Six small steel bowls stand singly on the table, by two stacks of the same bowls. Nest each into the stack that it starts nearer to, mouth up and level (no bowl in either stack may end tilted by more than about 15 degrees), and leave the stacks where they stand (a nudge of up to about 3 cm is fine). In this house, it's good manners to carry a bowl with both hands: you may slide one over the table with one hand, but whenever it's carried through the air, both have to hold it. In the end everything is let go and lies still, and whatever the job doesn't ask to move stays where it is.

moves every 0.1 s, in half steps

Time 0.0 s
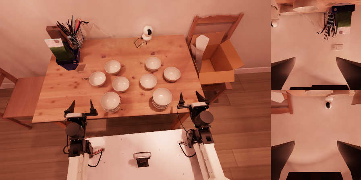C561 R577680347489505599401499490088 L426677334491503600401493491088

R481506511496496500460 L507506511494504500460
R460510519490490497460 L514512523490506497460
R448508528488488497462 L521510534488508497462
R443500532490488497481 L523506538490508497482
R439498535490488499492 L523504540490508495493
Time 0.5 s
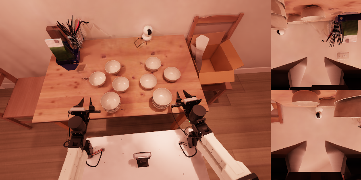C561 R565685352479518596402500478038 L431683340497515599400493498037

R437498537490488499500 L523506540488510495500
R441500536490490501500 L521506540488510495500
R439502535490488501500 L525508540488510495500
R437504535490488499500 L529510540486510495500
R437506533488486499500 L527510538486510495500
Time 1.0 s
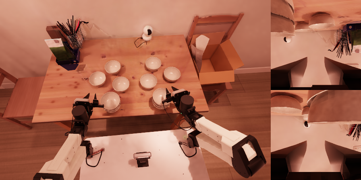C561 R550689360469530590405499467037 L436687349504528596400496506036

R437508533488486499500 L525512538487510493500
R433510535486484499500 L527514540487512493500
R433510533486486499500 L527514540486512495500
R433512531484486499500 L527514540486512495500
R433518531482484499500 L527516540484510495500
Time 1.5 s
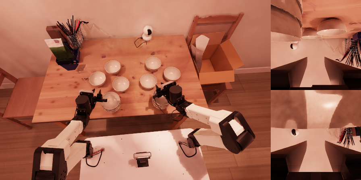C561 R535692368459541581410496457037 L442691358514540591401501515036

R436518529482484499500 L527518536482510495500
R434518529482484499500 L525520536482510495500
R431520531482484497500 L527522536482512495500
R436520529482484497500 L527524534482512495500
R436524527482484497500 L527522534482512495500
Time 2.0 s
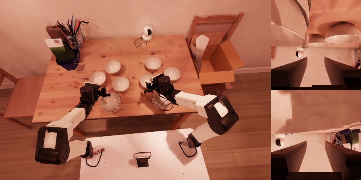C561 R519695376451553569416491447037 L448695367522551583403506522036

R434526527482484497500 L527524536480510494500
R436528525482484497500 L525522534480510494500
R436526527482484497500 L525526534480510494500
R434528529482484495500 L527528534480512494500
R436528525482484495500 L528528532482512495500
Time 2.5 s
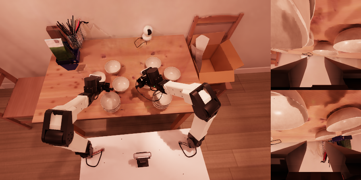C561 R504700384444562555423485439037 L453700377531561573405513529036

R438530523482482495500 L528528532482512497500
R436530525480482494500 L527530534480512496500
R438530523482482495500 L526530532480510496500
R463524509488488497500 L515522515486508497500
R471522508488490497500 L513520511488506497500
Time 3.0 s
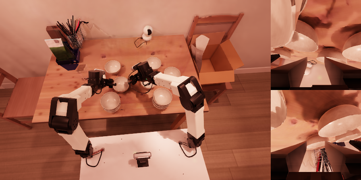C561 R491705389440569541429479432037 L458704384537568563408520533036

R467518513490492497500 L515518515490506497500
R467520513490492495500 L515520517490506497500
R473522506490492495500 L513518513490506497500
R478520504492492497500 L511516511492506499500
R482518505494494498500 L510514507492506499500
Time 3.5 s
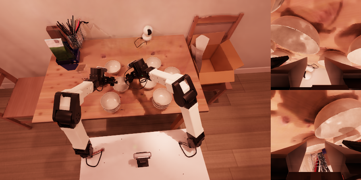C561 R485707393439571534433476430037 L461706387540571558409523534036

R484516505494494498500 L508514507494504500500
R484514503494494498500 L508514505494504500500
R486514503494494498500 L508514507494504500500
R486516503494496498500 L508512507494504498500
R488516499 L506512502494504498500
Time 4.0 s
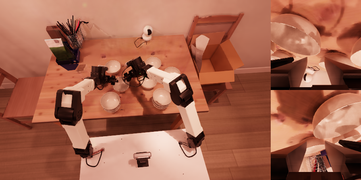C561 R482708394439573530434474429037 L462708389541573555410525535036

R492514497 L504510500
R496510498 L502508500
R498510500 L502508500
R498510498 L502508498
R498510498 L502508498
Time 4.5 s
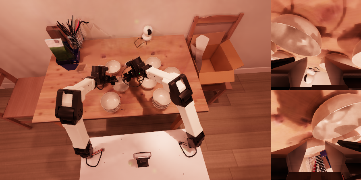C561 R481708394439573530435474429037 L462708389542573554410525536036

R498510498 L500506498
R498510500 L500504500
R498510500 L500506500
R498508498 L500506498
R498506498 L500504498
R498504500 L500504500
R498506500 L500504500
R498506500 L500504500
R498506500 L500504500
R498506500 L500504500
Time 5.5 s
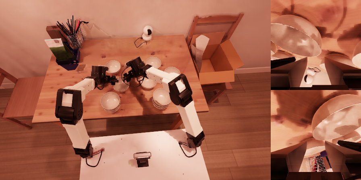C561 R481709394439573530435474429037 L462708389542573553410525536036

R498506500
hold
hold
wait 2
R502518498 L502518500
R502534500 L502534500
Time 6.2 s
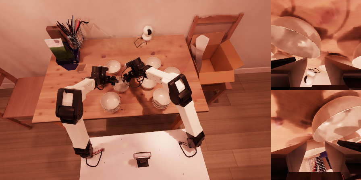C561 R481711394439574529435474429037 L462711389542574553410526536036

R502540500 L502538500
R502534500 L502530502
R502516502502498500464 L502514502504500500464
R500506502502498500464 L502504502504500500463
R502502504502500500478 L500498502502498500478
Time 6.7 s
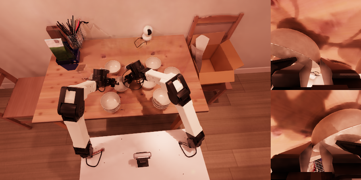C561 R481716393438573527436473428013 L463715389544573553411527537015

R506504506502502498488 L496502502500498502486
R506504504500502498488 L496502502500498502486
R506504504500502498488 L498502502500498502486
R506488504 L496486502
R506474504 L496472500
R504444498 L494440494
R505418492 L493416489
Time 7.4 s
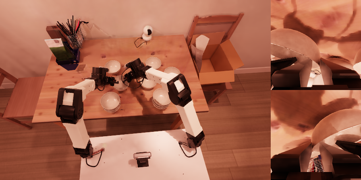C561 R480709392437573526437472428013 L463709388543573552411527537015

R499408482502504496490 L490406479
R496412472502504496490 L486410469
R489424455 L480422452
R486430445500504496490 L476428442
R485460439500504496490 L475458436
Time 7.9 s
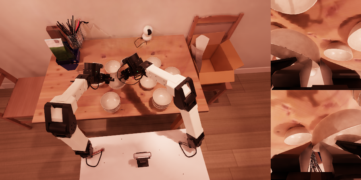C561 R476690383437573527437472427013 L459690378543573553411526537015

R485486437500504496490 L475484434
R483502434500504496490 L473500432
R481500434502504496490 L471496432
R482498442504506496490 L472494442
R488502453504506498490 L478498450
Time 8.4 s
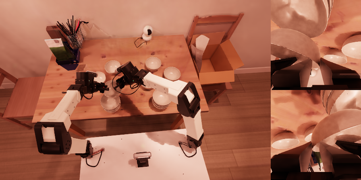C561 R471689367437573526437472427013 L453689362544573552411527537015

R491506461504506498490 L481502460
R492506469504504498490 L485502467
R496504478504504496490 L486498475
R497502482504504496490 L488498479
R501502486504504496490 L491498483
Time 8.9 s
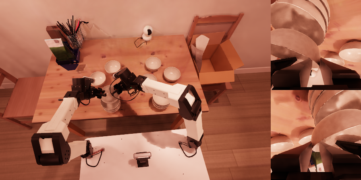C561 R468690359437573527437472427013 L451690355544573552411527537015

R503504488502504496490 L493498487
R503502490502504496490 L493498487
R503502490504506496490 L491498487
R503502490504506498490 L491498487
R502502496504504498490 L492498493
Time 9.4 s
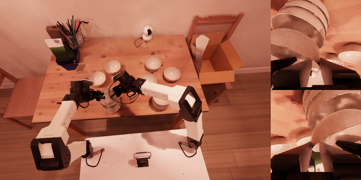C561 R467691356437573527437473427013 L449691351544573552411527537015

R506502500 L494496498
R508500505 L496494502
R508500505 L498494502
R508500505502504496490 L498496502
R508500505502504496490 L498496502
R508500505502504496490 L496494502
R508500505 L496494502
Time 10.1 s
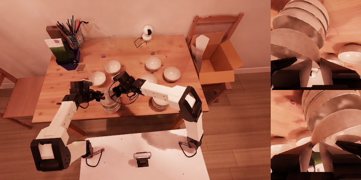C561 R466691355437573527437473427013 L449691351544573552411527537015

R508500505502504496490 L498496502
R508500507 L498496504
R508500507 L496496504
R506500506 L496494504
R506500506 L496494504
R506502506 L496496504
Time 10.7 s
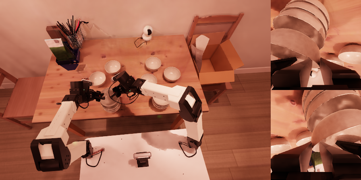C561 R467691355438574527437473428013 L449691351544573552411527537015

R506512500 L494506498
R504524494 L495518492
R504526496 L494522494
R506522504504504498490 L496516502506498504490
R505516508504504498490 L496510506506498504490
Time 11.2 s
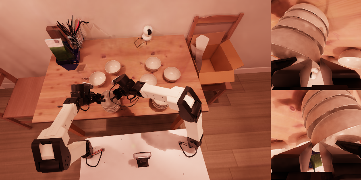C561 R467695353438574527437473427013 L449695349544573552411528537015

R505512508 L494506506504498504490
R505508508502504498524 L496502506504498502522
R506506506502504498524 L496500504504498502522
R504504504502504500519 L496498504504498502517
R502502502 L498496502
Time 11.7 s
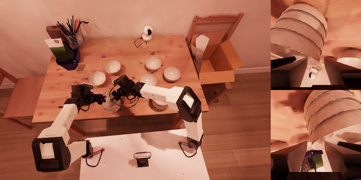C561 R467697354439574528435475428036 L449696349543573553411526537035

L498496502
R500498504
R502498504
R500476502 L498476502
R500454502 L500456502
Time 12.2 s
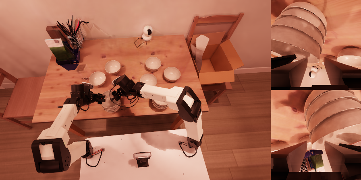C561 R467695354439574529435475428036 L449693350543573554411525537035

R515448511 L513452509
R529460516502504500500 L527462514496502500500
R548490528500508500500 L544482526496506500500
R557506535500508500500 L553496536496506500500
R561516539500508500500 L559502543498506500500
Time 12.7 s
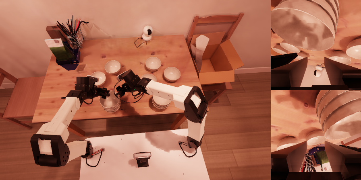C561 R476692360441574532431475432036 L458688356545574551412525541035

R559512539502508502500 L559498547500506500500
R557510539502506504500 L559506547500506500500
R555510538502506504500 L559516545500506500500
R553510536502506502500 L557520543500506500500
R555510536502506502500 L557520545502506498500
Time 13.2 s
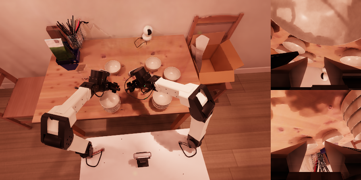C561 R491696369444575536426475438036 L472691366548574547416525547035

R555510534502506502500 L557520547502506498500
R553510534502506504500 L557520547502506500500
R553510536504506504500 L559520545500506500500
R555510536504506502500 L559524545500506500500
R553510536504506502500 L557524543500506500500
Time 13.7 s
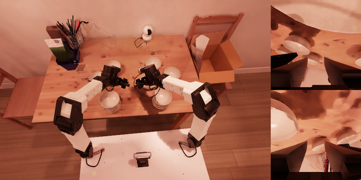C561 R505701378447574541422475443036 L486697376551574544419525553035

R555510536502506502500 L557524543500506500500
R555512536502506502500 L559524545500508498500
R553514534502506502500 L557526543500508498500
R553516534502506502500 L557526541500508500500
R555518534502506502500 L561524541498508500500
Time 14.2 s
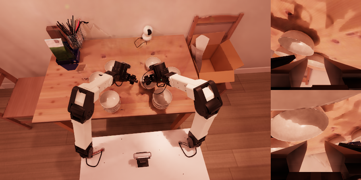C561 R519704386449574545418475449036 L499702387554573541423525558035

R552516534502504502500 L557526537498508500500
R531510520 L535522519
R525506516502502502500 L529520514
R523506516 L531516518498504500500
R529508518500502502500 L531518518
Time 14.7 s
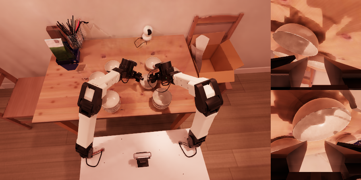C561 R528707392451573547416475452036 L508706393556573539425525562035

R525508516 L525518514496504502500
R517502511502500502500 L521516510
R511502509 L518516505
R509500509502500502500 L514516505496502500500
R510504507 L511514507
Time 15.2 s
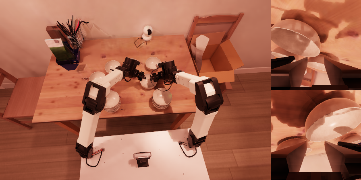C561 R532709394452573548415475454036 L512707396557573538426525563035

R510502507500500502500 L514514505498502500500
R509500509 L514512505
R506498506 L512512501
R502498502 L506510498
L502510498
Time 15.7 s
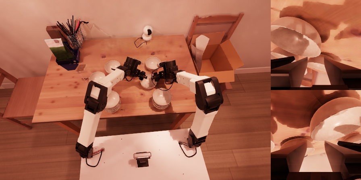C561 R534709395452573548415474454036 L514708398557573537427525563035

L502508498
L502508498
L502508498
L502510496
L502510496
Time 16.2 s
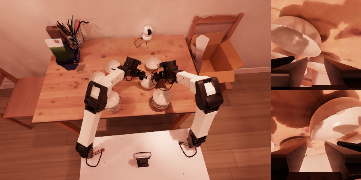C561 R534709395451573548415474454036 L514708398557573537427525563035

L500510496
L500510498
L502508498
L502508498
L502508498
L500508498
L500508498
R500518500500502500500 L500526496496502502500
R500534500 L500544496
R500540498 L502550496
R500534500 L502542498
R500518502502502500464 L504524500500502498465
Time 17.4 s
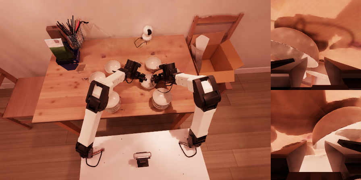C561 R534715396451573548415474454029 L514715397557574536427525563028

R502510498500502498464 L502512500500502498465
R502502498500502498478 L502506498500502500479
R502504498500502498489 L500508498500500500488
R502504498500502498489 L500508498500500500488
R504504498498502498489 L500508500498500502488
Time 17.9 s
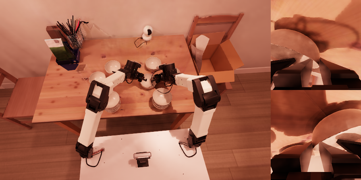C561 R533715396451572549416474453012 L515716397558573536427526564012

R504488496 L500492498
R502474496 L500478498
R507444490 L503448492
R509420487 L505422486
R514404473 L512408473
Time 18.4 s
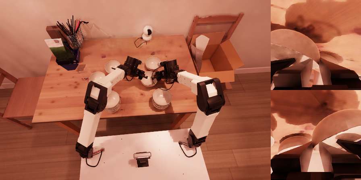C561 R534704394451572549415474454012 L516704396558573535428526564012

R521406460 L517408459
R531416442 L527420442
R536424431 L532428430
R536458429 L534462428
R534488430 L531492432
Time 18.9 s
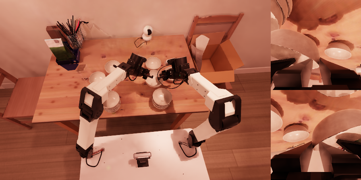C561 R541687380451572549415474454012 L522687382558574535428526564012

R536506431 L531508432
R535500433 L535504433
R531496440 L531500440
R526502450 L526504450
R523504458 L521508458
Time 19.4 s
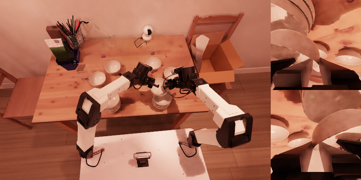C561 R548687366451573548415473454012 L529688367558574535428527564012

R521504466 L519508465
R516504471 L514506473
R514504477 L512506479
R511502483 L510506481
R509500485 L507504485
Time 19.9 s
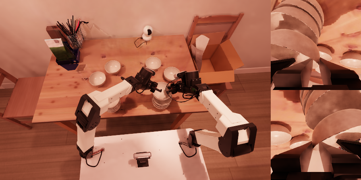C561 R551688360451573548415473454012 L532689362558574535428527564012

R509502485 L507504485
R509502485 L507504485
R509502485 L507504485
R507500490 L505504490
R504498496 L502502496
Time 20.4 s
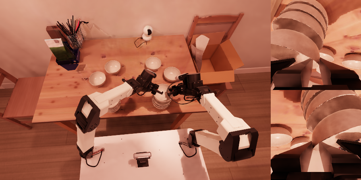C561 R552689357451573548415473454012 L533689359558574535428526564012

hold
hold
hold
hold
hold
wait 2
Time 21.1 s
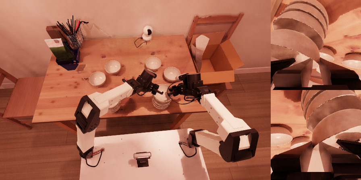C561 R552689357451573548415474454012 L534689359558574535428526564012

hold
hold
hold
R500512500 L498514500
R500524498 L498526498
R500526498 L498528498
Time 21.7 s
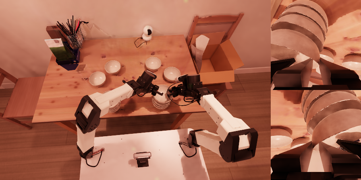C561 R552691356451573548415474454012 L534692358557574535427526564012

R500522500 L500524502
R500514502 L500518504
R500512504 L500514504
R500506502502500500525 L500508502500500498525
R500502502502500500525 L500504502500500498525
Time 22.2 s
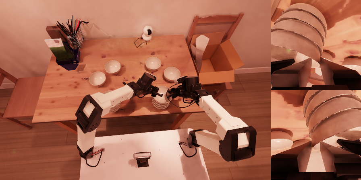C561 R553694357452572549415475454024 L533695358556574536427525563025

R500502500500500502520 L500502500500500498519
R500504498 L504498500
R500504496 L504496500
R498504496 L504494500
R498504496 L504494500
R500482496 L504472500498502496510
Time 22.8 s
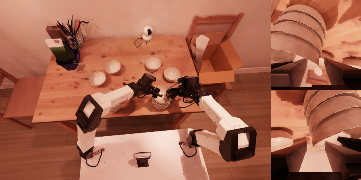C561 R553693357452572550415475454036 L533695358555575537426524563038

R500460496 L504450500498502496510
R497456512 L499450512500502496506
R494470526 L492462521
R492496546496496500500 L485488537498498498500
R493512560 L482504549
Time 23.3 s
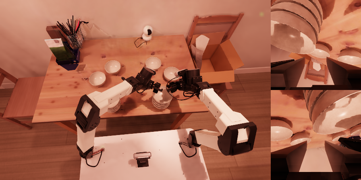C561 R552687364452573549415475453036 L531688364555574539425523562046

R493520568498494502500 L482518551498498496500
R491518569502494502500 L484518551
R488518571502494502500 L488514553502500494500
R490520571502494502500 L488514553502500494500
R491520569500494502500 L488514553502498494500
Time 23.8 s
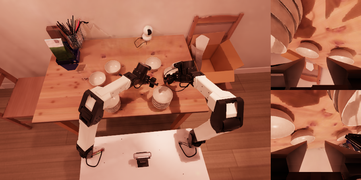C561 R550692382450572548417475451036 L526693377553574542422523558046

R491522569 L488516553500498494500
R491524569500494502500 L486516555500500494500
R491524567500494504500 L486516553502500494500
R491524567500494504500 L486516553502500494500
R491524569 L488516555502500494500
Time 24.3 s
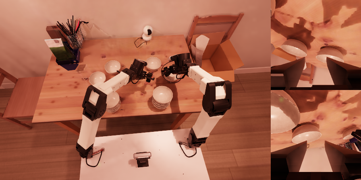C561 R548696399448571547418475448036 L522698390552573545420523555046

R491526567500494502500 L488516553500500494500
R493528566500494502500 L486516553500498494500
R491530565498494502500 L484518553500498494500
R491530563496494502500 L486518551
R493532562496494502500 L484520553502500496500
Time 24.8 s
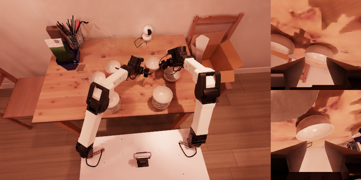C561 R546701417447570547420476445036 L518703403551571549418523552046

R493534562496494502500 L484520553502500496500
R493534560496494502500 L484520549500500496500
R495528534494496502500 L490512529
R496526524494496502500 L492512521498502496500
R496522528496496502500 L496510524
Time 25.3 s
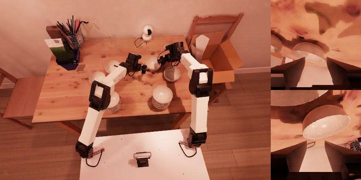C561 R545704429446570547421476443036 L514706412549570551416523550046

R496526528496496502500 L494514526500502494500
R498526522494496502500 L490512521
R499524516494496502500 L494508520
R499522510494498502500 L501502516500502496500
R499522508494498502500 L499506510
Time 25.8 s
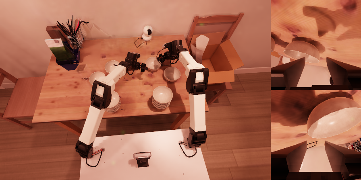C561 R544706436445570546422477442036 L513708417549569553416523549046

R497522508494498502500 L497508510
R497522508494498502500 L495508510
R497522508494498502500 L495508512
R500522502494498502500 L497506508
R500520496494498502500 L500504502
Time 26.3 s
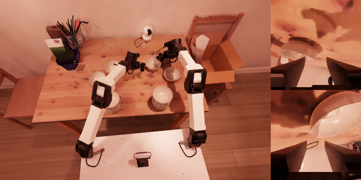C561 R544707438445570546422477442036 L512710419549570553415523548046

R500518494494498502500
R500516494496498502500
R500518494496498502500
R500518494496498504500
R500512496
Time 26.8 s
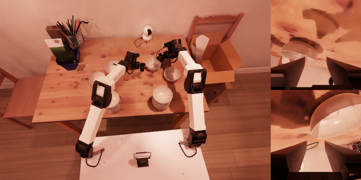C561 R544708438445570546422476442036 L512710419550569552416524549046

R500512496
R500512496
R500512496
R500512496
R500512496
R500512496
R500512496
R500512496
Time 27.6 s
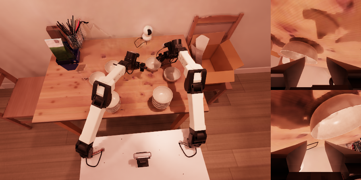C561 R544709438444569545423475442036 L512710419551569551417524550046

R500510496
R498506498
R498504498
R500504498
R498506498
R498504498
R500504498
R500504498
R498504498
R498504498
R500504498
R498522498
R498540498
R498544498
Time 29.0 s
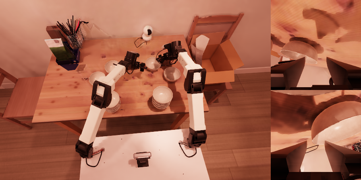C561 R544713438444570544423474442036 L512710419551569551417524550046

R498538500
R498520500500500500464
R498510500500500500464
R498504500498500500478
R500504500498500500489
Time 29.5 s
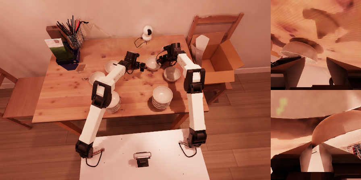C561 R544716438444570544423474442012 L512710419551569551417524550046

R500504498498500498489
R500504498500500500489
R491506485
R482508473
R466508453
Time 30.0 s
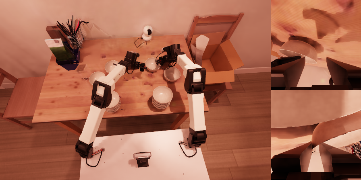C561 R542716435443569545423475441012 L512710419551569551417524550046

R455508440
R451508436
R455508436
R470506453 L500514500
R480506468 L500530500
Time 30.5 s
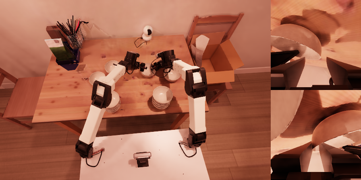C561 R532716422443569544424475440012 L512711419551569552417524550046

R493506483 L500540500
R499506492 L500540500
R500506494 L500522500500498498460
R500506494 L500508500500498498460
R500506494 L500498500500498498468
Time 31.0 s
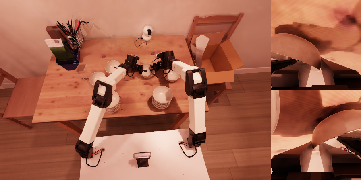C561 R531716421443569545424475441012 L513717419552569551417525550018

R502508494 L496500502500498502483
R502508496 L496498502500498502483
R502508494 L496498502500498502483
R502490494 L496484500
R503474490 L498470498
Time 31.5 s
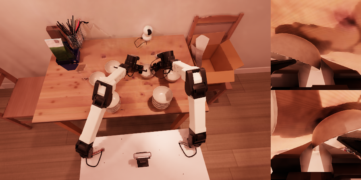C561 R531716420443570544423474442012 L513717418552569550417526550018

R508446475 L503442482
R513422465 L506418468
R518416447 L510412453504496502490
R521422435 L512418443
R524430428 L517424433
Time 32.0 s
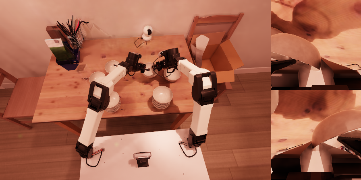C561 R535699409444570544422474442012 L516700407552569549418526551018

R524432426 L517426431
R526434422 L518430429504494502490
R526436422 L518432427
R526440420 L518434425
R526442418 L518436423
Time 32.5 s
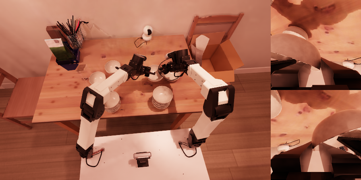C561 R541684391444570545422474442012 L523685388552569550418525551018

R524464422 L518458429
R522484427 L515480435
R522498429 L515494435
R524496428 L515490435
R521492435 L514488443504496500490
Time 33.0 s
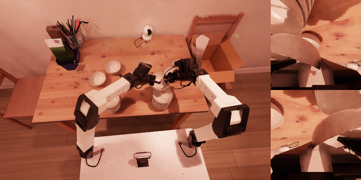C561 R546681373444570544422474443012 L528682371552570550417525551018

R516496445 L512492453504496500490
R513500457 L507496462
R511500463 L504496470504494500490
R508498471 L502494478504494500490
R508496475 L501494482504494500490
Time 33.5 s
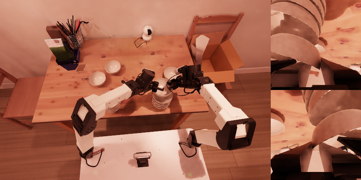C561 R549682364444570544422474443012 L531683361552570549418525551018

R506496480 L499492488504496500490
R503496482 L497492490504496500490
R503496484 L497492492504496500490
R503496484 L497492492504496500490
R503496484 L497492492504494500490
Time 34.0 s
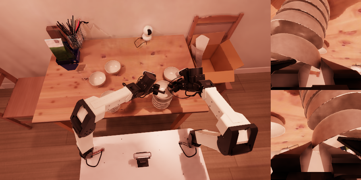C561 R550683360444570544422474443012 L532684358552570549418525551018

R503496488 L496492496504494500490
R500496494 L494492502504494500490
R500494498 L494490504504496500490
R500494498 L494490506504496500490
R500492498 L494488506504496500490
R498494498 L494488506504496500490
R498494500 L494490506504496500490
R500494500 L494490506504496500490
R500492500 L494488506504496500490
R498494500 L494490506504496500490
R498494498 L494490506504496500490
R500492500 L494488506504496500490
R500492500 L494488506504496500490
R498494500 L494490506504496500490
R500502496 L494498502504496500490
R503510492 L496506498504496500490
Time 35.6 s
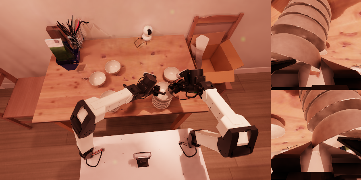C561 R551684358444570544422474443012 L533685356552570549417525550018

R502512494 L496508502504496500490
R500512498 L496508506506496500490
R500508500 L495504508506496500490
R500506502 L495502508506496500490
R500500502504498498525 L495496508504496500519
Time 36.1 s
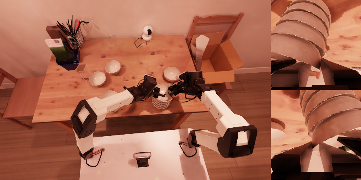C561 R551687358444570544423474443014 L533688355551570550417525550019

R500498500502498498525 L495494508504496500519
R500496500502498498520 L496492506504498498515
R500494502 L496494504
R500492504 L496494502
R500492504 L498492502
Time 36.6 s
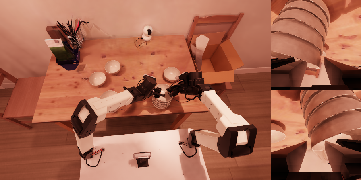C561 R551688358444571543423474442036 L533688356551569551417525550035

R500490504 L498492502
R500470502504500500510 L498470500
R500448502504500500510 L498448500
R489450511502500500506 L481454513
R477466518 L464474523
R466484529 L447500536
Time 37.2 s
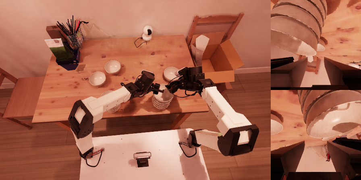C561 R548680360444571543423475441046 L529682360551568552417525549035

R461492535 L445508540
R459500541 L445512542
R459504543 L447510542
R458508545 L446508544
R456510545 L444510546
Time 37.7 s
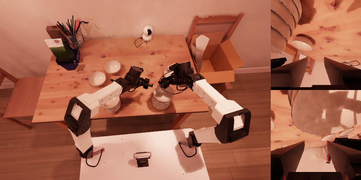C561 R538683369444572542423475441046 L515686371550569552416525549035

R459510543504500502500 L448510544
R457512543 L449516542
R456512545 L447516542
R457512543 L447516542
R459512543 L449516542
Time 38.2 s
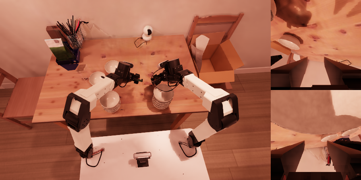C561 R528688378444572542424475441046 L502690382550569552416525548035

R456512545 L448514544
R457512543 L450512544502502502500
R457514543 L448512544
R456514545 L447516542
R457514543502500500500 L449516538
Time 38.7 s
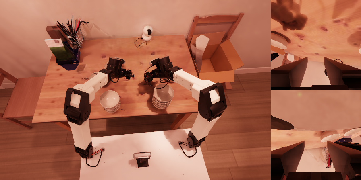C561 R518693387444571542424475440046 L489694393550569552416524549035

R457514541 L447516540
R457516541 L449516542
R459518541 L449518540
R457518543 L449518538
R455516543 L449518540
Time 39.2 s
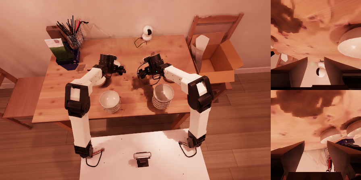C561 R507698396444572541424475440046 L476699405550569553416524549035

R457516541 L449518540
R459518541 L447520538
R459520541 L447520538
R459522539 L449518538
R457522537 L449518538
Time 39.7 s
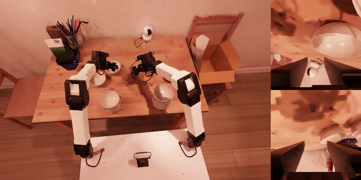C561 R497703405443571542424475440046 L463703416550569553416524549035

R457524539498500498500 L451520538
R459524537 L451522536
R478516520 L473514518
R483514517 L479510512
R480512521 L481508517
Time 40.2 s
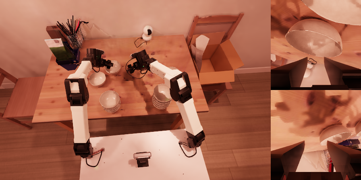C561 R490706412444572541424476439046 L454706424550569553416523549035

R478516520 L477512518
R481516515 L475514512
R485510515 L485508509
R489510511 L490506505
R491510509 L492506505
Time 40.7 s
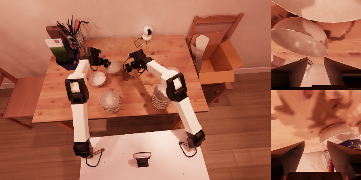C561 R486708415444572541424476439046 L449708428550569553416523549035

R491510509 L490506505
R489508509 L490508503
R491510509 L490508503
R493510508 L494506502
R498508504 L500504498
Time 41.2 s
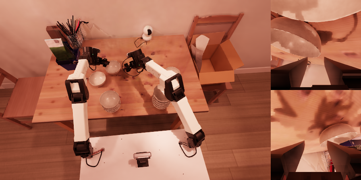C561 R484709417444572541424476439046 L446709430550569552416523549035

R500504502 L504502494
L504500494
L504500496
L504500496
L504500496
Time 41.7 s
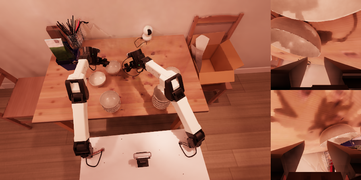C561 R484710417444572541424476440046 L446709430550569552416524549035

L504502494
L504502494
L504500496
L504498496
L504500496
L504502496
L504500496
L504500496
L504516496
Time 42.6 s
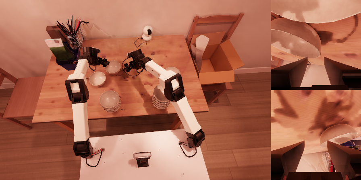C561 R484710417444572541424476440046 L446710430550569552416524549035

L504534498
L504538498
L504534498
L504516500502502498465
L504506500502502498465
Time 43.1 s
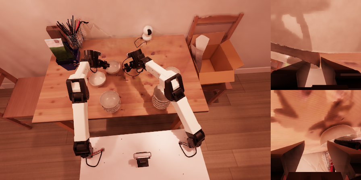C561 R484710417444572541424476440046 L446716430551569552417524550019

L504502498500500500479
L502502496498500500484
L500504496498500500484
L500502496498500500484
L515504487
L528506478
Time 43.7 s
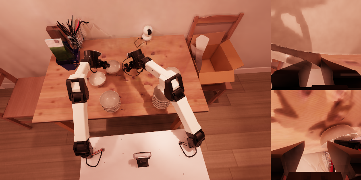C561 R484710417444572541424476440046 L447716429551568553417523550017

L545506463
L558506456
L566506451
L566504449
L558504454
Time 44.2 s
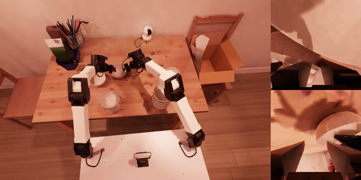C561 R484710417444572541424476440046 L460716419552568553417523551017

R500516500 L541504467
R500530500 L526504476
R500540500 L513504485
R500540498 L507504490
R500522500500498500460 L503504492
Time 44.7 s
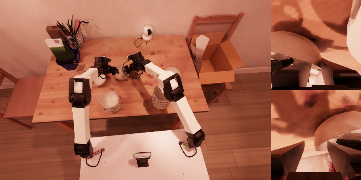C561 R484716417444572541424476440039 L465716416551568553417523551017

R500508500500498500460 L502504494
R500500500500500502468 L502504494
R508502505502502498487 L501504492
R506502502502502498487 L501504492
R508502503500502498487 L503504492
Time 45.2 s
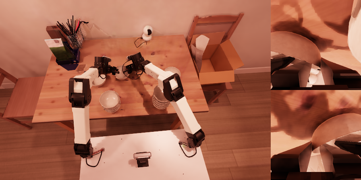C561 R483717416443571540425474439014 L465716416551568553417523551017

R508488501 L501488490
R508474499 L501472486
R504448480 L497446468
R501426466 L492426453
R496420450504504496490 L489420437
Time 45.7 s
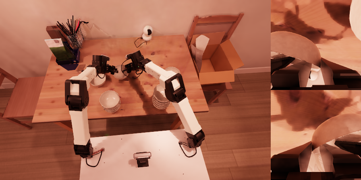C561 R481707411442571539426473439014 L463707410550568553416523550017

R493426439502504496490 L488426427
R491432433 L486432421
R491436431 L486434419
R492440427502504498490 L486438417
R492442427502504498490 L487440415
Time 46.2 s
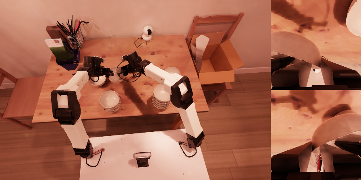C561 R477692393442571539426473439014 L459691393550568553416523550017

R490442425502504496490 L485440415
R490444423502504496490 L485440413
R492466427502504496490 L486464417
R493488433502504496490 L488486423
R493500433 L488498423
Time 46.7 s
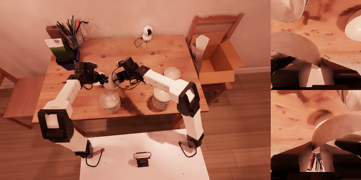C561 R473683375443572539425474439014 L455683374550569552416524550017

R491498433504504498490 L486494421
R493496439504504498490 L487492429
R496500452504504496490 L491496439
R499504462502504496490 L494498449
R500504468502504496490 L495500458
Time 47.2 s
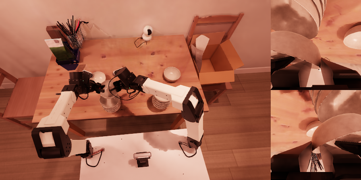C561 R469684361442572539426474438014 L451683360550569552416524549017

R504504474504504498490 L497498466
R505502482504504498490 L498496470
R505500486 L500496476
R507500489502504496490 L502496478
R507502490502504496490 L502496478
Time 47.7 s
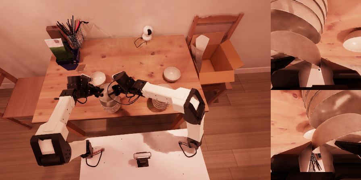C561 R468684356442571540426474438014 L450684355550569552416523549017

R507502489502504496490 L502496478
R507502490502504496490 L502496478
R508500495504504496490 L501494484
R510500501 L503494490
R512498505 L505494492
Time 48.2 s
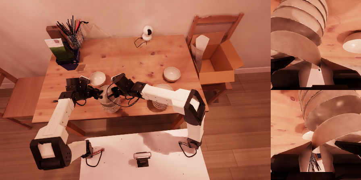C561 R467685353443571540425474439014 L449685353550569552416523550017

R512498505 L504494494
R512500505 L504494494
R512500505 L506494494
R512498505 L506494494
R512498505 L504494494
R512500505 L504494494
R512500505 L504494494
R512498505 L504494494
R512498505 L504492494
R512500505 L504492494
R512498505 L504494494
R516508499 L511504489
R521520494 L515514483
R518522497 L511516487
R514518505 L506512494
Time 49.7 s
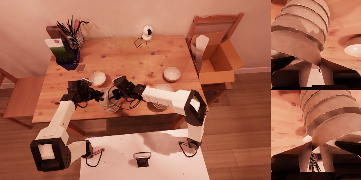C561 R469688351443572540425474439014 L450688351550569552416524550016

R511512507 L504506498
R510510507 L504504498
R510506507502502498523 L502500498502500500520
R510502507502502498523 L502498496500500500520
R508500505502502498518 L502496496500500500516
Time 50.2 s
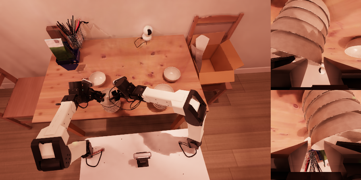C561 R470690352444572541424475439034 L451689351551569552417524550034

R506498502 L502496496
R504498502 L500496496
R504498500 L500496496
R504498500
R504476500502500498511 L500476498
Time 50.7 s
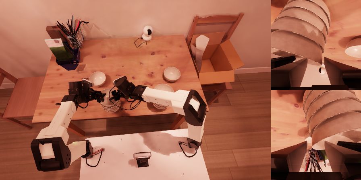C561 R470690352444572541424476440038 L451689351551569552417524550035

R504456500502500498511 L500454498
R503452516502500500506 L491458513
R506462531 L482474525
R504488548 L473498540496502500500
R504508556 L470510552
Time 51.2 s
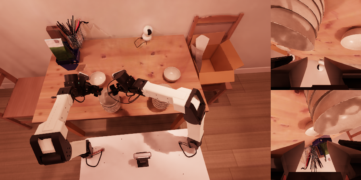C561 R469683359444571543424475440046 L447683358550569552416524549035

R502522556 L468524556496504500500
R502522556 L468528556
R498522554500500500500 L470528554498506500500
R496526556 L470530556
R495530558 L470532556500504500500
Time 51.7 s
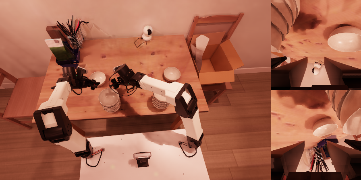C561 R469690373445572543423476441046 L439690372551571548417525550035

R498532556 L470532552498504502500
R498530556 L470530554
R497530558 L470534554498504500500
R498532554 L470536552
R498534554 L472534552496504500500
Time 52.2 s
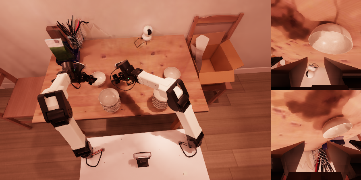C561 R468699387445572543423475441046 L430698386550573547417524551035

R497532558 L470534552496506500500
R498530556 L472534548496504500500
R500520530 L484524525
R500518522500500500500 L488518521
R496516524 L486518525496504498500
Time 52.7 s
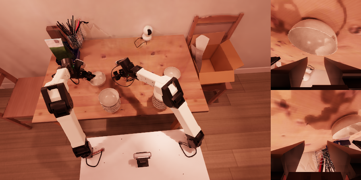C561 R468705397445571543423475442046 L425704396550574545418524552035

R500518528 L486522525
R502516524 L491520515
R502512520 L495514512
R501510516 L495512510
R499510510 L495512508
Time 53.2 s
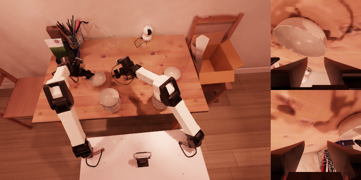C561 R467708403445571544422475442046 L422707400550575544418524552035

R501510508 L495512508
R503510510 L495512508
R503510510 L497512508
R502506506 L500508504
R502504502 L502506500
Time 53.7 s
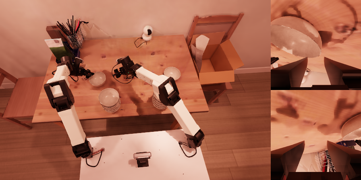C561 R468710405445571544422475442046 L420709403550575544418524552035

L502504496
L502504496
L502504496
L504504496
L504506496
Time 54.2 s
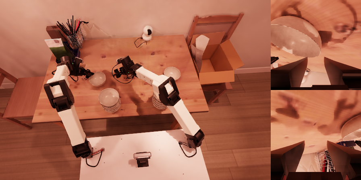C561 R468710405445571543423475442046 L420709403550575544418524552035

L504506496
L504506496
L504504496
L504504496
L502504496
L502504496
L502504496
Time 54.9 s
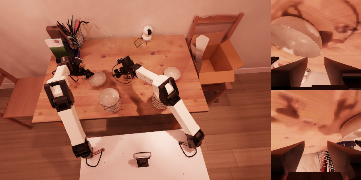C561 R468710405445571543423475442046 L420709403551574544419525552035

L502504496
hold
hold
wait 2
L500516500
L500532502
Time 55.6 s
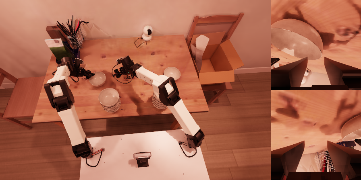C561 R468710405445571543423475442046 L421711402552574543419526552035

L500538504
L500532504
L500516504500502502465
L500506504500502502465
L500500502500500502479
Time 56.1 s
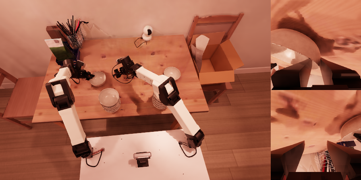C561 R468710405445571543423475442046 L421716402552574542419527553015

L498502500500500502486
L498502500500500502486
L498502500500500502486
L514504501
L530504500
L554506502
L572506504
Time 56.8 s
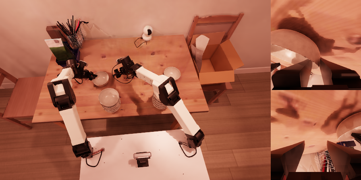C561 R468710405445571543423475442046 L428716402554573542421527554014

L572506506500498506490
L570506505498496506490
L568506505498494506490
L568504505498494506490
R500514500 L550506504498494504490
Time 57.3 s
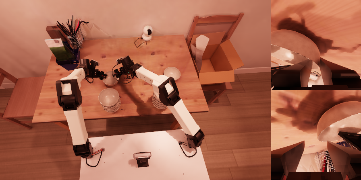C561 R468710405445571543423475442046 L446716403554573542421526555014

R500530500 L530506502498494504490
R500540500 L508506501498494504490
R500540500 L498504500498496506490
R498520500502500500460 L496504500498498506490
R498506502502500500460 L496504500
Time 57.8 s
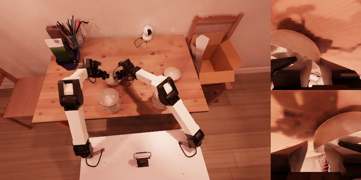C561 R468717405444571543423475441023 L449716403553574542420526554014

R498500500500500500468 L496506500
R504502502500502500487 L496506500
R504502504500502500487 L496506500
R504502502502502500487 L496506500
R502486502 L496490500
R504472502 L496472498
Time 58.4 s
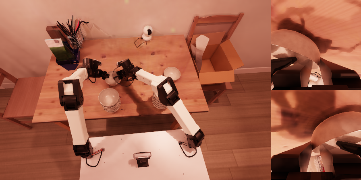C561 R467716404443571542424474441014 L449715403552574542420526554014

R504440496 L497440492
R505412492 L497414488
R508390479 L498392474
R509384465 L499384462
R508386446 L501388442
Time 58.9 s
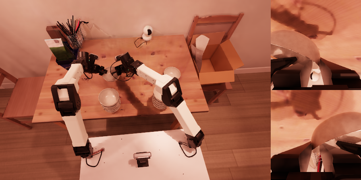C561 R467695399443570542424474440014 L449694397552575542419526553014

R507392434 L501394430
R506406418 L501408416
R507418408 L501418406
R507450414 L501452412
R508480426 L500480424
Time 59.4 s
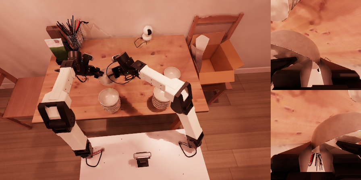C561 R468677379443571542424474440014 L450676378552575541420526553014

R507498432 L499498430
R505496430 L500496428
R507490438504504498490 L499490436506498502490
R506494450504504498490 L500494448506498502490
R507500460504506498490 L499498460
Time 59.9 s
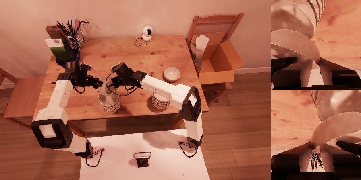C561 R468677363443572540424474440014 L450677361552575541419528552014

R506500468504506500490 L498500468
R506498476504506500490 L498498474
R505498482504506500490 L498496480
R507496487504506500490 L499494484
R507496489504506498490 L499494488
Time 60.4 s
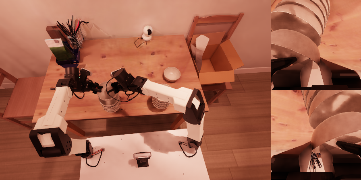C561 R468678356443572541424475440014 L450678355552575541419527552014

R507496490504504498490 L499494488
R507498489504504498490 L499496488
R507498489504506500490 L499496488
R506496494504506500490 L499494492
R506494500504504500490 L498492498
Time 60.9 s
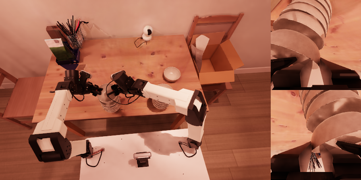C561 R468679353443571541424475440014 L450678352552575541419527552014

R506494504504504498490 L498492502
R506494504 L498494502
R506494504 L498494502
R506496504 L498494502
R506494504 L498492504
R506494504 L498492504
R506494504 L498494504
R506494504504504500490 L498494504
R506496504504504500490 L498494504
R506494504504504500490 L498494504
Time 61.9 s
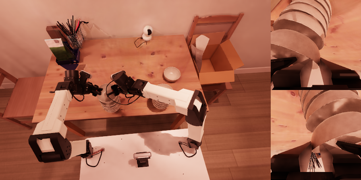C561 R468679353443571541424475440014 L450678352551575542419526552014

R506494504 L498492502
R506494504 L500494502
R508496505 L500496502
R508496505502506498490 L500496502
R508496505 L500496502
R508496505 L500496502
R508498505 L500496504
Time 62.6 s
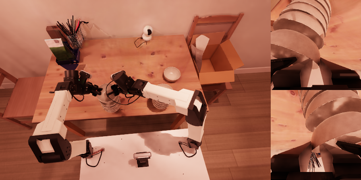C561 R468678353443571542424475440014 L450678352551575542419526552014

R508498505 L500496502
R508498505
R508498505
R508498505
R508498505
R506498504
R506500504
R506500504
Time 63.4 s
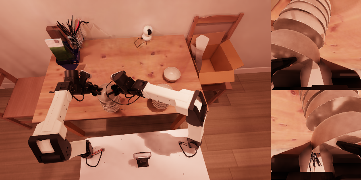C561 R468678353444571543424475440014 L450677352551575543419525553014

R506500504
R506512498 L500512496
R506524494 L501524492
R504528496 L500528494
R502524500 L498524500
R502516502 L498516502
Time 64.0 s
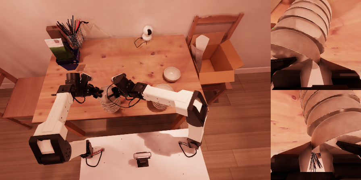C561 R469682352444571543423476441014 L451681351552574543419525554014

R502514502 L498512502
R502510502500500500523 L498508502500500500523
R502506502500500500523 L498506500500500500523
R498504500500498500518 L500504498498500498518
R492500495 L502504496
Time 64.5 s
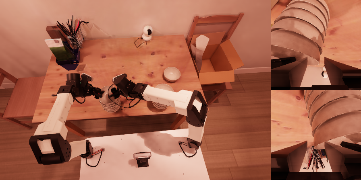C561 R471684354447571546421478443035 L450682352550575544419523553035

R490500493498494502500 L502504496
R490500493498494502500 L504504496
R490498493498494504500 L504504496
R490476493498494504500 L504482496498500498510
R489454493498494504500 L504460496498500498510
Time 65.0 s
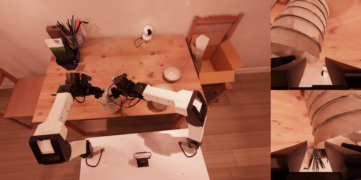C561 R471682354447571546421478443035 L450680352550574545418523553042

R504452500498494504500 L514456501496500496506
R520464506498492504500 L526468504494500496500
R539488517496492502500 L537488513494500496500
R546504522496490502500 L544500522494498498500
R550518524496488502500 L548506528
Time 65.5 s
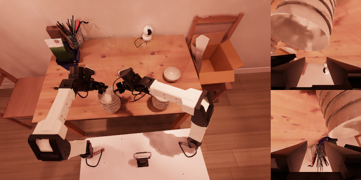C561 R480679359448573545420478444035 L457674356550575544418523553045

R548514524498488506500 L548504532
R546510526500488506500 L548510532498496496500
R546508528500488506500 L548516532
R544510526500488506500 L548518532
R546510526500488506500 L548522534
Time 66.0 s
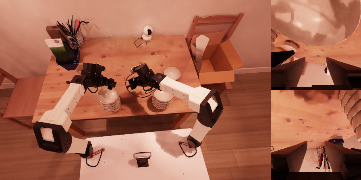C561 R496684367448574543420477444035 L468676364550574545418523552045

R546510526502488506500 L548524534500498496500
R544508526502486506500 L546526532
R544508528502486506500 L548526532500496498500
R546510528500486506500 L550528532
R544510526502488506500 L548526532
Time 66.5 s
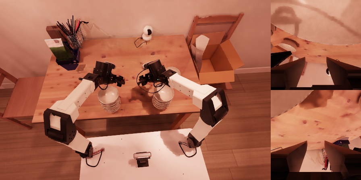C561 R511688376448574542421477443035 L479681371549573547417523551045

R544510526502488506500 L546528534
R546510528501488508500 L548530534498498496500
R544510528501486508500 L546532530
R544514528500486506500 L546532530498496498500
R544514528500486506500 L548530532
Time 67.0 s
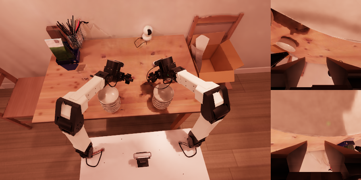C561 R526693384447575541422477442035 L490687379549573548416523550045

R544512528502488506500 L548532532
R544510529502488506500 L546534532498498498500
R546510532502488506500 L548534532
R542510529501486508500 L546534530
R544510528501486508500 L546534530500498498500
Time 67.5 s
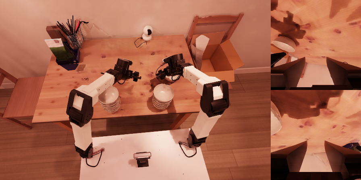C561 R540698392447575539423476441035 L502693387549572549416524549045

R546510530502488506500 L546536530
R544510529502488506500 L548534530
R544510529501488508500 L546536530498498500500
R544510529501488508500 L546538530
R542510529503488508500 L544540529
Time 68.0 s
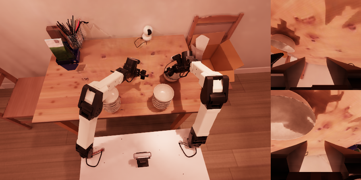C561 R555703401447576537424476440035 L513698395549571551416523548045

R544510531503488508500 L544540528496498500500
R546512532503488508500 L544542528
R542510529501488508500 L544544524496498500500
R519504516501490508500 L525536512
R511500513503490510500 L519532510
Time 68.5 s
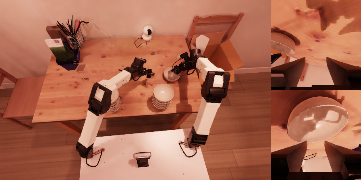C561 R568707407447577535424476439035 L522703401549570552415524548045

R509498515503490510500 L521528514
R515502517503490510500 L521534512
R513500513503492508500 L518536505494498502500
R505498510503492510500 L514530503494498502500
R499496508503492510500 L512526503
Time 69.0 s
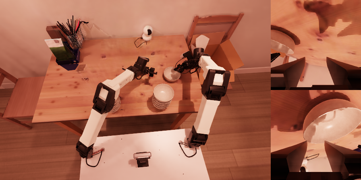C561 R574709411446577535425476438035 L527705405548569553415524546045

R497496508503492510500 L510528503
R497496508503492510500 L508530501
R497496508503492510500 L506530500
R498496506503494510500 L508528501
R494494504503494510500 L506526498
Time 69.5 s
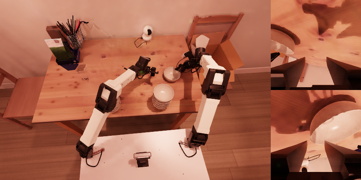C561 R577710412446577534426475438035 L529707406548569553415524546045

R488492503505494510500 L502526496
R484492503505492510500 L500524494
R484492503505492510500 L498522496
R484492501503494510500 L498524496
R484490501503494510500 L498524494
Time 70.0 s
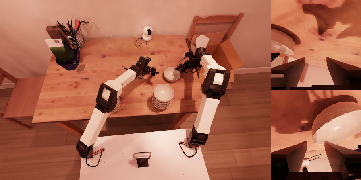C561 R577710413446577534426476438035 L530707407548569553415524546045

R484490501503494510500 L498524494
R484490501503494510500 L498524494
R484492501503494510500 L498520496
R484492501503494510500 L498520496
R484492501503494510500 L498522496
R484492501505494510500 L498522496
R484492501505494510500 L498522496
R484492501503494510500 L498520496
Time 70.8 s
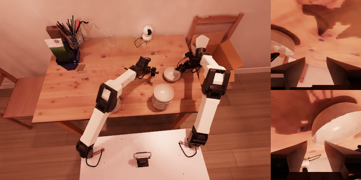C561 R577711413446577534426475438035 L530707406548570553415524546045

R484488503505494510500 L498522496
R484488503505494510500 L498522496
R484490503505494510500 L498522496
R484490501503494510500 L498522496
R484500503503494510500 L498522496
R484510503503494510500 L498522496
R484514503505494510500 L498522496
R484512501505494510500 L498516496
R484504503505494510500 L498510496
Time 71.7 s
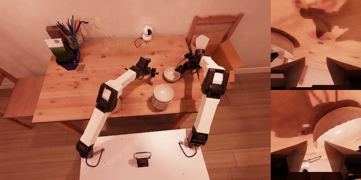C561 R577714413446577534426476438035 L529709406548571552414524546045

R484504503503494510500 L500506498
R484506501503494510500
R484510501503494510500
R484506501505494510500
R484502501505494510500
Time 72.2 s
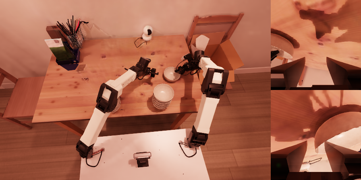C561 R577717413446577534426475438035 L529710406547571552414524546045

R484496503505494510500
R484492503505494510500
R484492501503494510500
R484494501503494510500
R484494501503494510500
R484492501503494510500
R486492501503494510500
R484492501503494510500
R484492501503494510500
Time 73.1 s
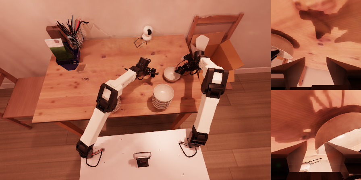C561 R577717413446577534426475438035 L529710406547571552414524546045

R484492501503494510500
R484492501505494510500
R484492501505494510500
R492492501502498504500
R498490502500500500500
R498490502500500500465
R492490503502498504465
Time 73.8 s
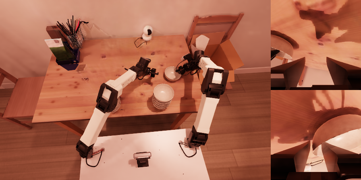C561 R578717413449579534424477439019 L529710406548571552414524546045

R490490503504496506478
R488492501504496506485
R488492501503496508485
R488492501503496508485
R472494498503496508490
R456496497503496508490
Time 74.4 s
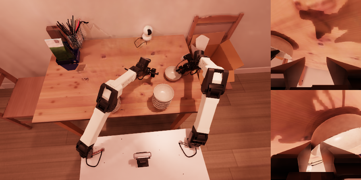C561 R578717413449579534424477439016 L529710406548571552414524546045

R434496493504494506490
R423496490504494506490
R419496488501496508490
R421496488501496508490
R417496487501496508490
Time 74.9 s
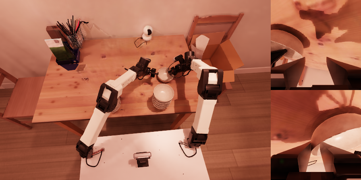C561 R562717410449579534424478438016 L529710406548571552414524546045

R413496485502496506490
R423496488502496506490
R442496492502498506490 L500514500
R460496493501498508490 L500530500
R474496494502496506490 L498540500
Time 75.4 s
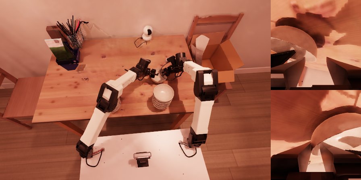C561 R551717408449579535424478439016 L529713406548571552414524546045

R482496497502496506490 L498538500
R486496497500496506490 L500520500502500500460
R486496497502494506490 L502506500502500500460
R486496497502494506490 L498502500500498500469
R486496495501494508490 L488506503500496504484
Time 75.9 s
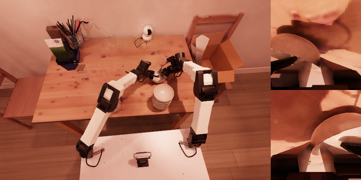C561 R550717408450579535423478440016 L531716405550570551416526547017

R486498495499494508490 L488506503500496504484
R486496495500494506490 L488506503500496504484
R486480495500494506490 L488490503
R486462495499494508490 L488476503
R487430491501494508490 L486444499502496506490
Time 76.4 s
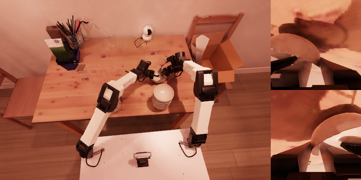C561 R550715408450580534423478440016 L531713405550570550416527547017

R487404487503494508490 L486416495502496506490
R486394479503492508490 L487406487502496506490
R486396471501492508490 L488410479502496506490
R487402461499492508490 L488416469500496506490
R487404455499492508490 L489416463500496506490
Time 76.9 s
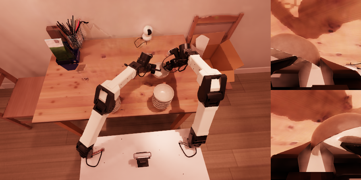C561 R551693403450579535423479440016 L532692400550570551416527547016

R486408445499494508490 L490420453502496506490
R487412437501494508490 L488426447502496506490
R487422429501494508490 L489434439502496506490
R488430423499492508490 L489442433500496506490
R488456421499492508490 L489468431500496506490
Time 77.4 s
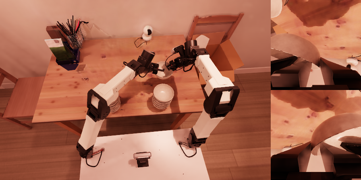C561 R551676389450579535423479440016 L532675385550570551416527547016

R488478423499492508490 L489490431502496506490
R488490423501494508490 L491502431502496504490
R490488423503494508490 L491500431504496504490
R489486431505494508490 L493498439504496504490
R488490443505492508490 L490500451504496506490
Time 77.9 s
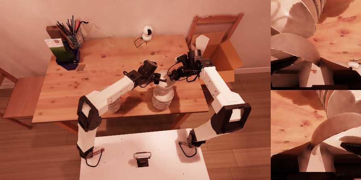C561 R552675371450580534423478440015 L533674368550571550416527547016

R488492453503492508490 L489504461504496504490
R485492461503492508490 L488504469504496504490
R487492467503492508490 L488504475504496504490
R486492473503494508490 L487502481504496506490
R486490477503494508490 L487502485504496506490
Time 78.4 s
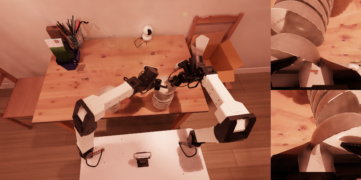C561 R552676363450580534423478440015 L533675360550571550416527547016

R486490479503492508490 L487502489504496506490
R485490481504492506490 L487502489504496504490
R485490481504492506490 L487502489504496504490
R487490481503492508490 L489502489504496504490
R487490485503494508490 L489502493504496506490
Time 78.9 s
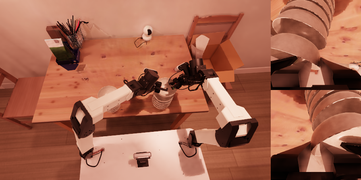C561 R553677360450580535423478440015 L533676356550570550416527547016

R485490489503492508490 L488500499504496506490
R484488495503492508490 L486500503504496506490
R484488495503492508490 L486500505504496506490
R484488495503492508490 L486500505504496506490
R484488495503492508490 L486500505504496506490
R484488495503492508490 L486500505504496506490
R484488495503492508490 L486500503504496506490
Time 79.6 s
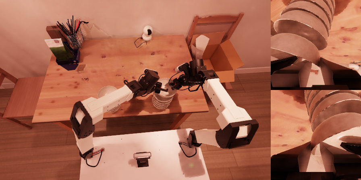C561 R553677359450579535423478440015 L533676356550570551416526547016

R486490495503494508490 L488500505502496504490
R488492495502494506490 L490504505
R488492495500494506490 L490504505
R488492495500494506490 L490504505
R488494495500494506490 L490504505
R488494495500494506490 L490504505
R488494495500494506490 L490504505
R490492495500494506490 L492504505
R490492495500496506490 L492504505
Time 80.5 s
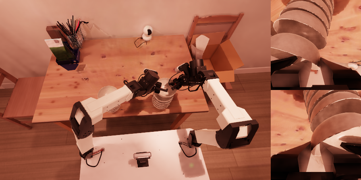C561 R552676360449579535424478439015 L533675356549570551415526546016

R490494495500496506490 L492504503
R490494495500496506490 L494504504
R492494495500496504490 L494504506
R492494495 L494504506
R492494495 L494504506
R492494495 L494504506
R492494495 L494504506
R492494495 L494504506
R492494497 L494504506
R492494497 L494504504
R492496497 L494506504
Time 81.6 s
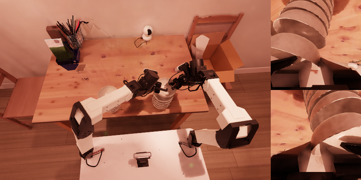C561 R552676360449578535424478439015 L533675356549570551415526546016

R492496495 L494506504
R492496495 L494506504
R487496487 L490506495
R484496479 L485506485
R487508481 L489516489
R493520489 L494528496
R494524496 L496532502
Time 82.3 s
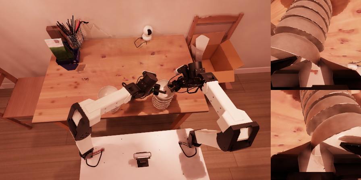C561 R550678357448578535425477438015 L531677354550570551415526547016

R494520496 L496528502
R496514498 L498522504
R496510498 L498516504
R496504498500498504522 L498510504502498502520
R496502496500498504522 L498508504502498502520
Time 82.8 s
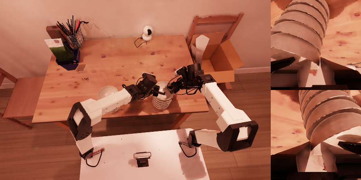C561 R549680356445577533427476436026 L529682355546571553414523545026

R500502498500502502517 L502504500500500500516
R510508505500506494500 L517492487498506494500
R513510507501508492500 L523490484498508494500
R513512509500508494500 L523490484498508494500
R513512509500508494500 L523488486499508492500
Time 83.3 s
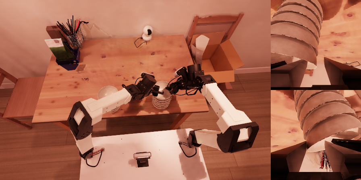C561 R548680355443576533429474435036 L528683356543572554412521543035

R515490509500508494500 L521466484499508492500
R519466510500508494500 L519444483499508492500
R530446506502508494500 L510424479503506492500
R536442501504508494500 L498416474505506492500
R561444495511508493500 L475418466511508493500
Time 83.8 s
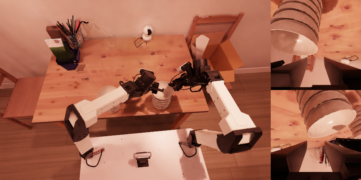C561 R551667355443574536428476435036 L525671355543570557412519544035

R581448490515506493500 L457422459515508493500
R569470491513506493500 L469444463513508493500
R542494495506504494500 L490468475506508494500
R528506500502504494500 L506484480502508494500
R528506504502506494500 L508482481503508492500
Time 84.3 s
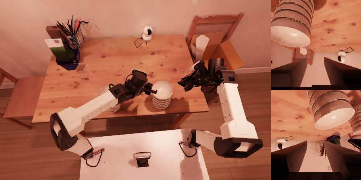C561 R561660353443570542428481433036 L516664351542567561412514545035

R528506502502506494500 L506478480505508490500
R528506502502506494500 L507478483505508490500
R526508502500506494500 L509476485505508490500
R520510504498506494500 L515480485503508490500
R516510505498506494500 L519482487501508490500
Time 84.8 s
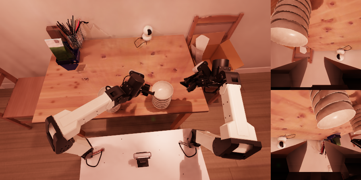C561 R563659353442569544428483432036 L513663350542565563412513546035

R513510507498506494500 L521482488499508490500
R513510507498508494500 L521482488499508490500
R515510507498508494500 L523484488499508490500
R515510507496508494500 L523484486499508490500
R515512507496508494500 L523484486499508490500
R515512507496508494500 L523484486499508490500
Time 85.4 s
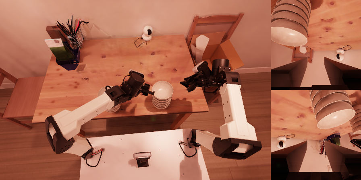C561 R563659353442569543429483432036 L513663350542565563412513546035

R515512507498508494500 L523484486499508490500
R515512507498508494500 L521484488499508490500
R515512507498508494500 L517486489501506492500
R515512507496508494500 L511490493500504494500
R513512507496508494500 L510492495
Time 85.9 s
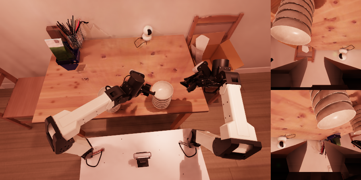C561 R564660353443569544428483432036 L514662349545564562413515548035

R512510505498506496500 L508494495
R514508505498506496500 L508494495
R512508505498506496500 L508494495
R510508505498504496500 L508494495
R510508505498504496500 L508494495
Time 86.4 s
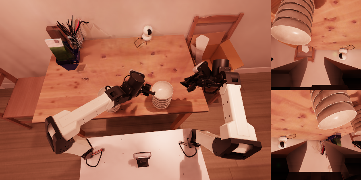C561 R564660353443569544428484433036 L515662349545564562414515548035

R510508505498506496500 L508494495
R510506505498506496500 L506496494
R510506505498506496500 L504498496
R510508505498506496500
R510508505498504496500
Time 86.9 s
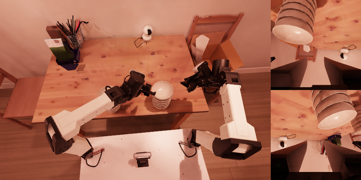C561 R564660353443569544428484433036 L515661349547563562414516549035

R512508505498506496500
R510508505498506496500
R510508505496506496500
R510508505498504496500
R512508505498506496500
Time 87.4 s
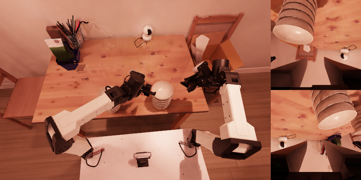C561 R564660353443569544428484433036 L516661348547563561414516549035

R510506505498506496500
R510506505498506496500
R510508505498504496500
R512508505498504496500
R510508505498506496500
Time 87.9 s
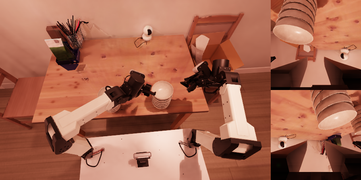C561 R564660353443569544428484433036 L516661348547563561414516549035

R508506505496506496500
R510506505498506496500
done
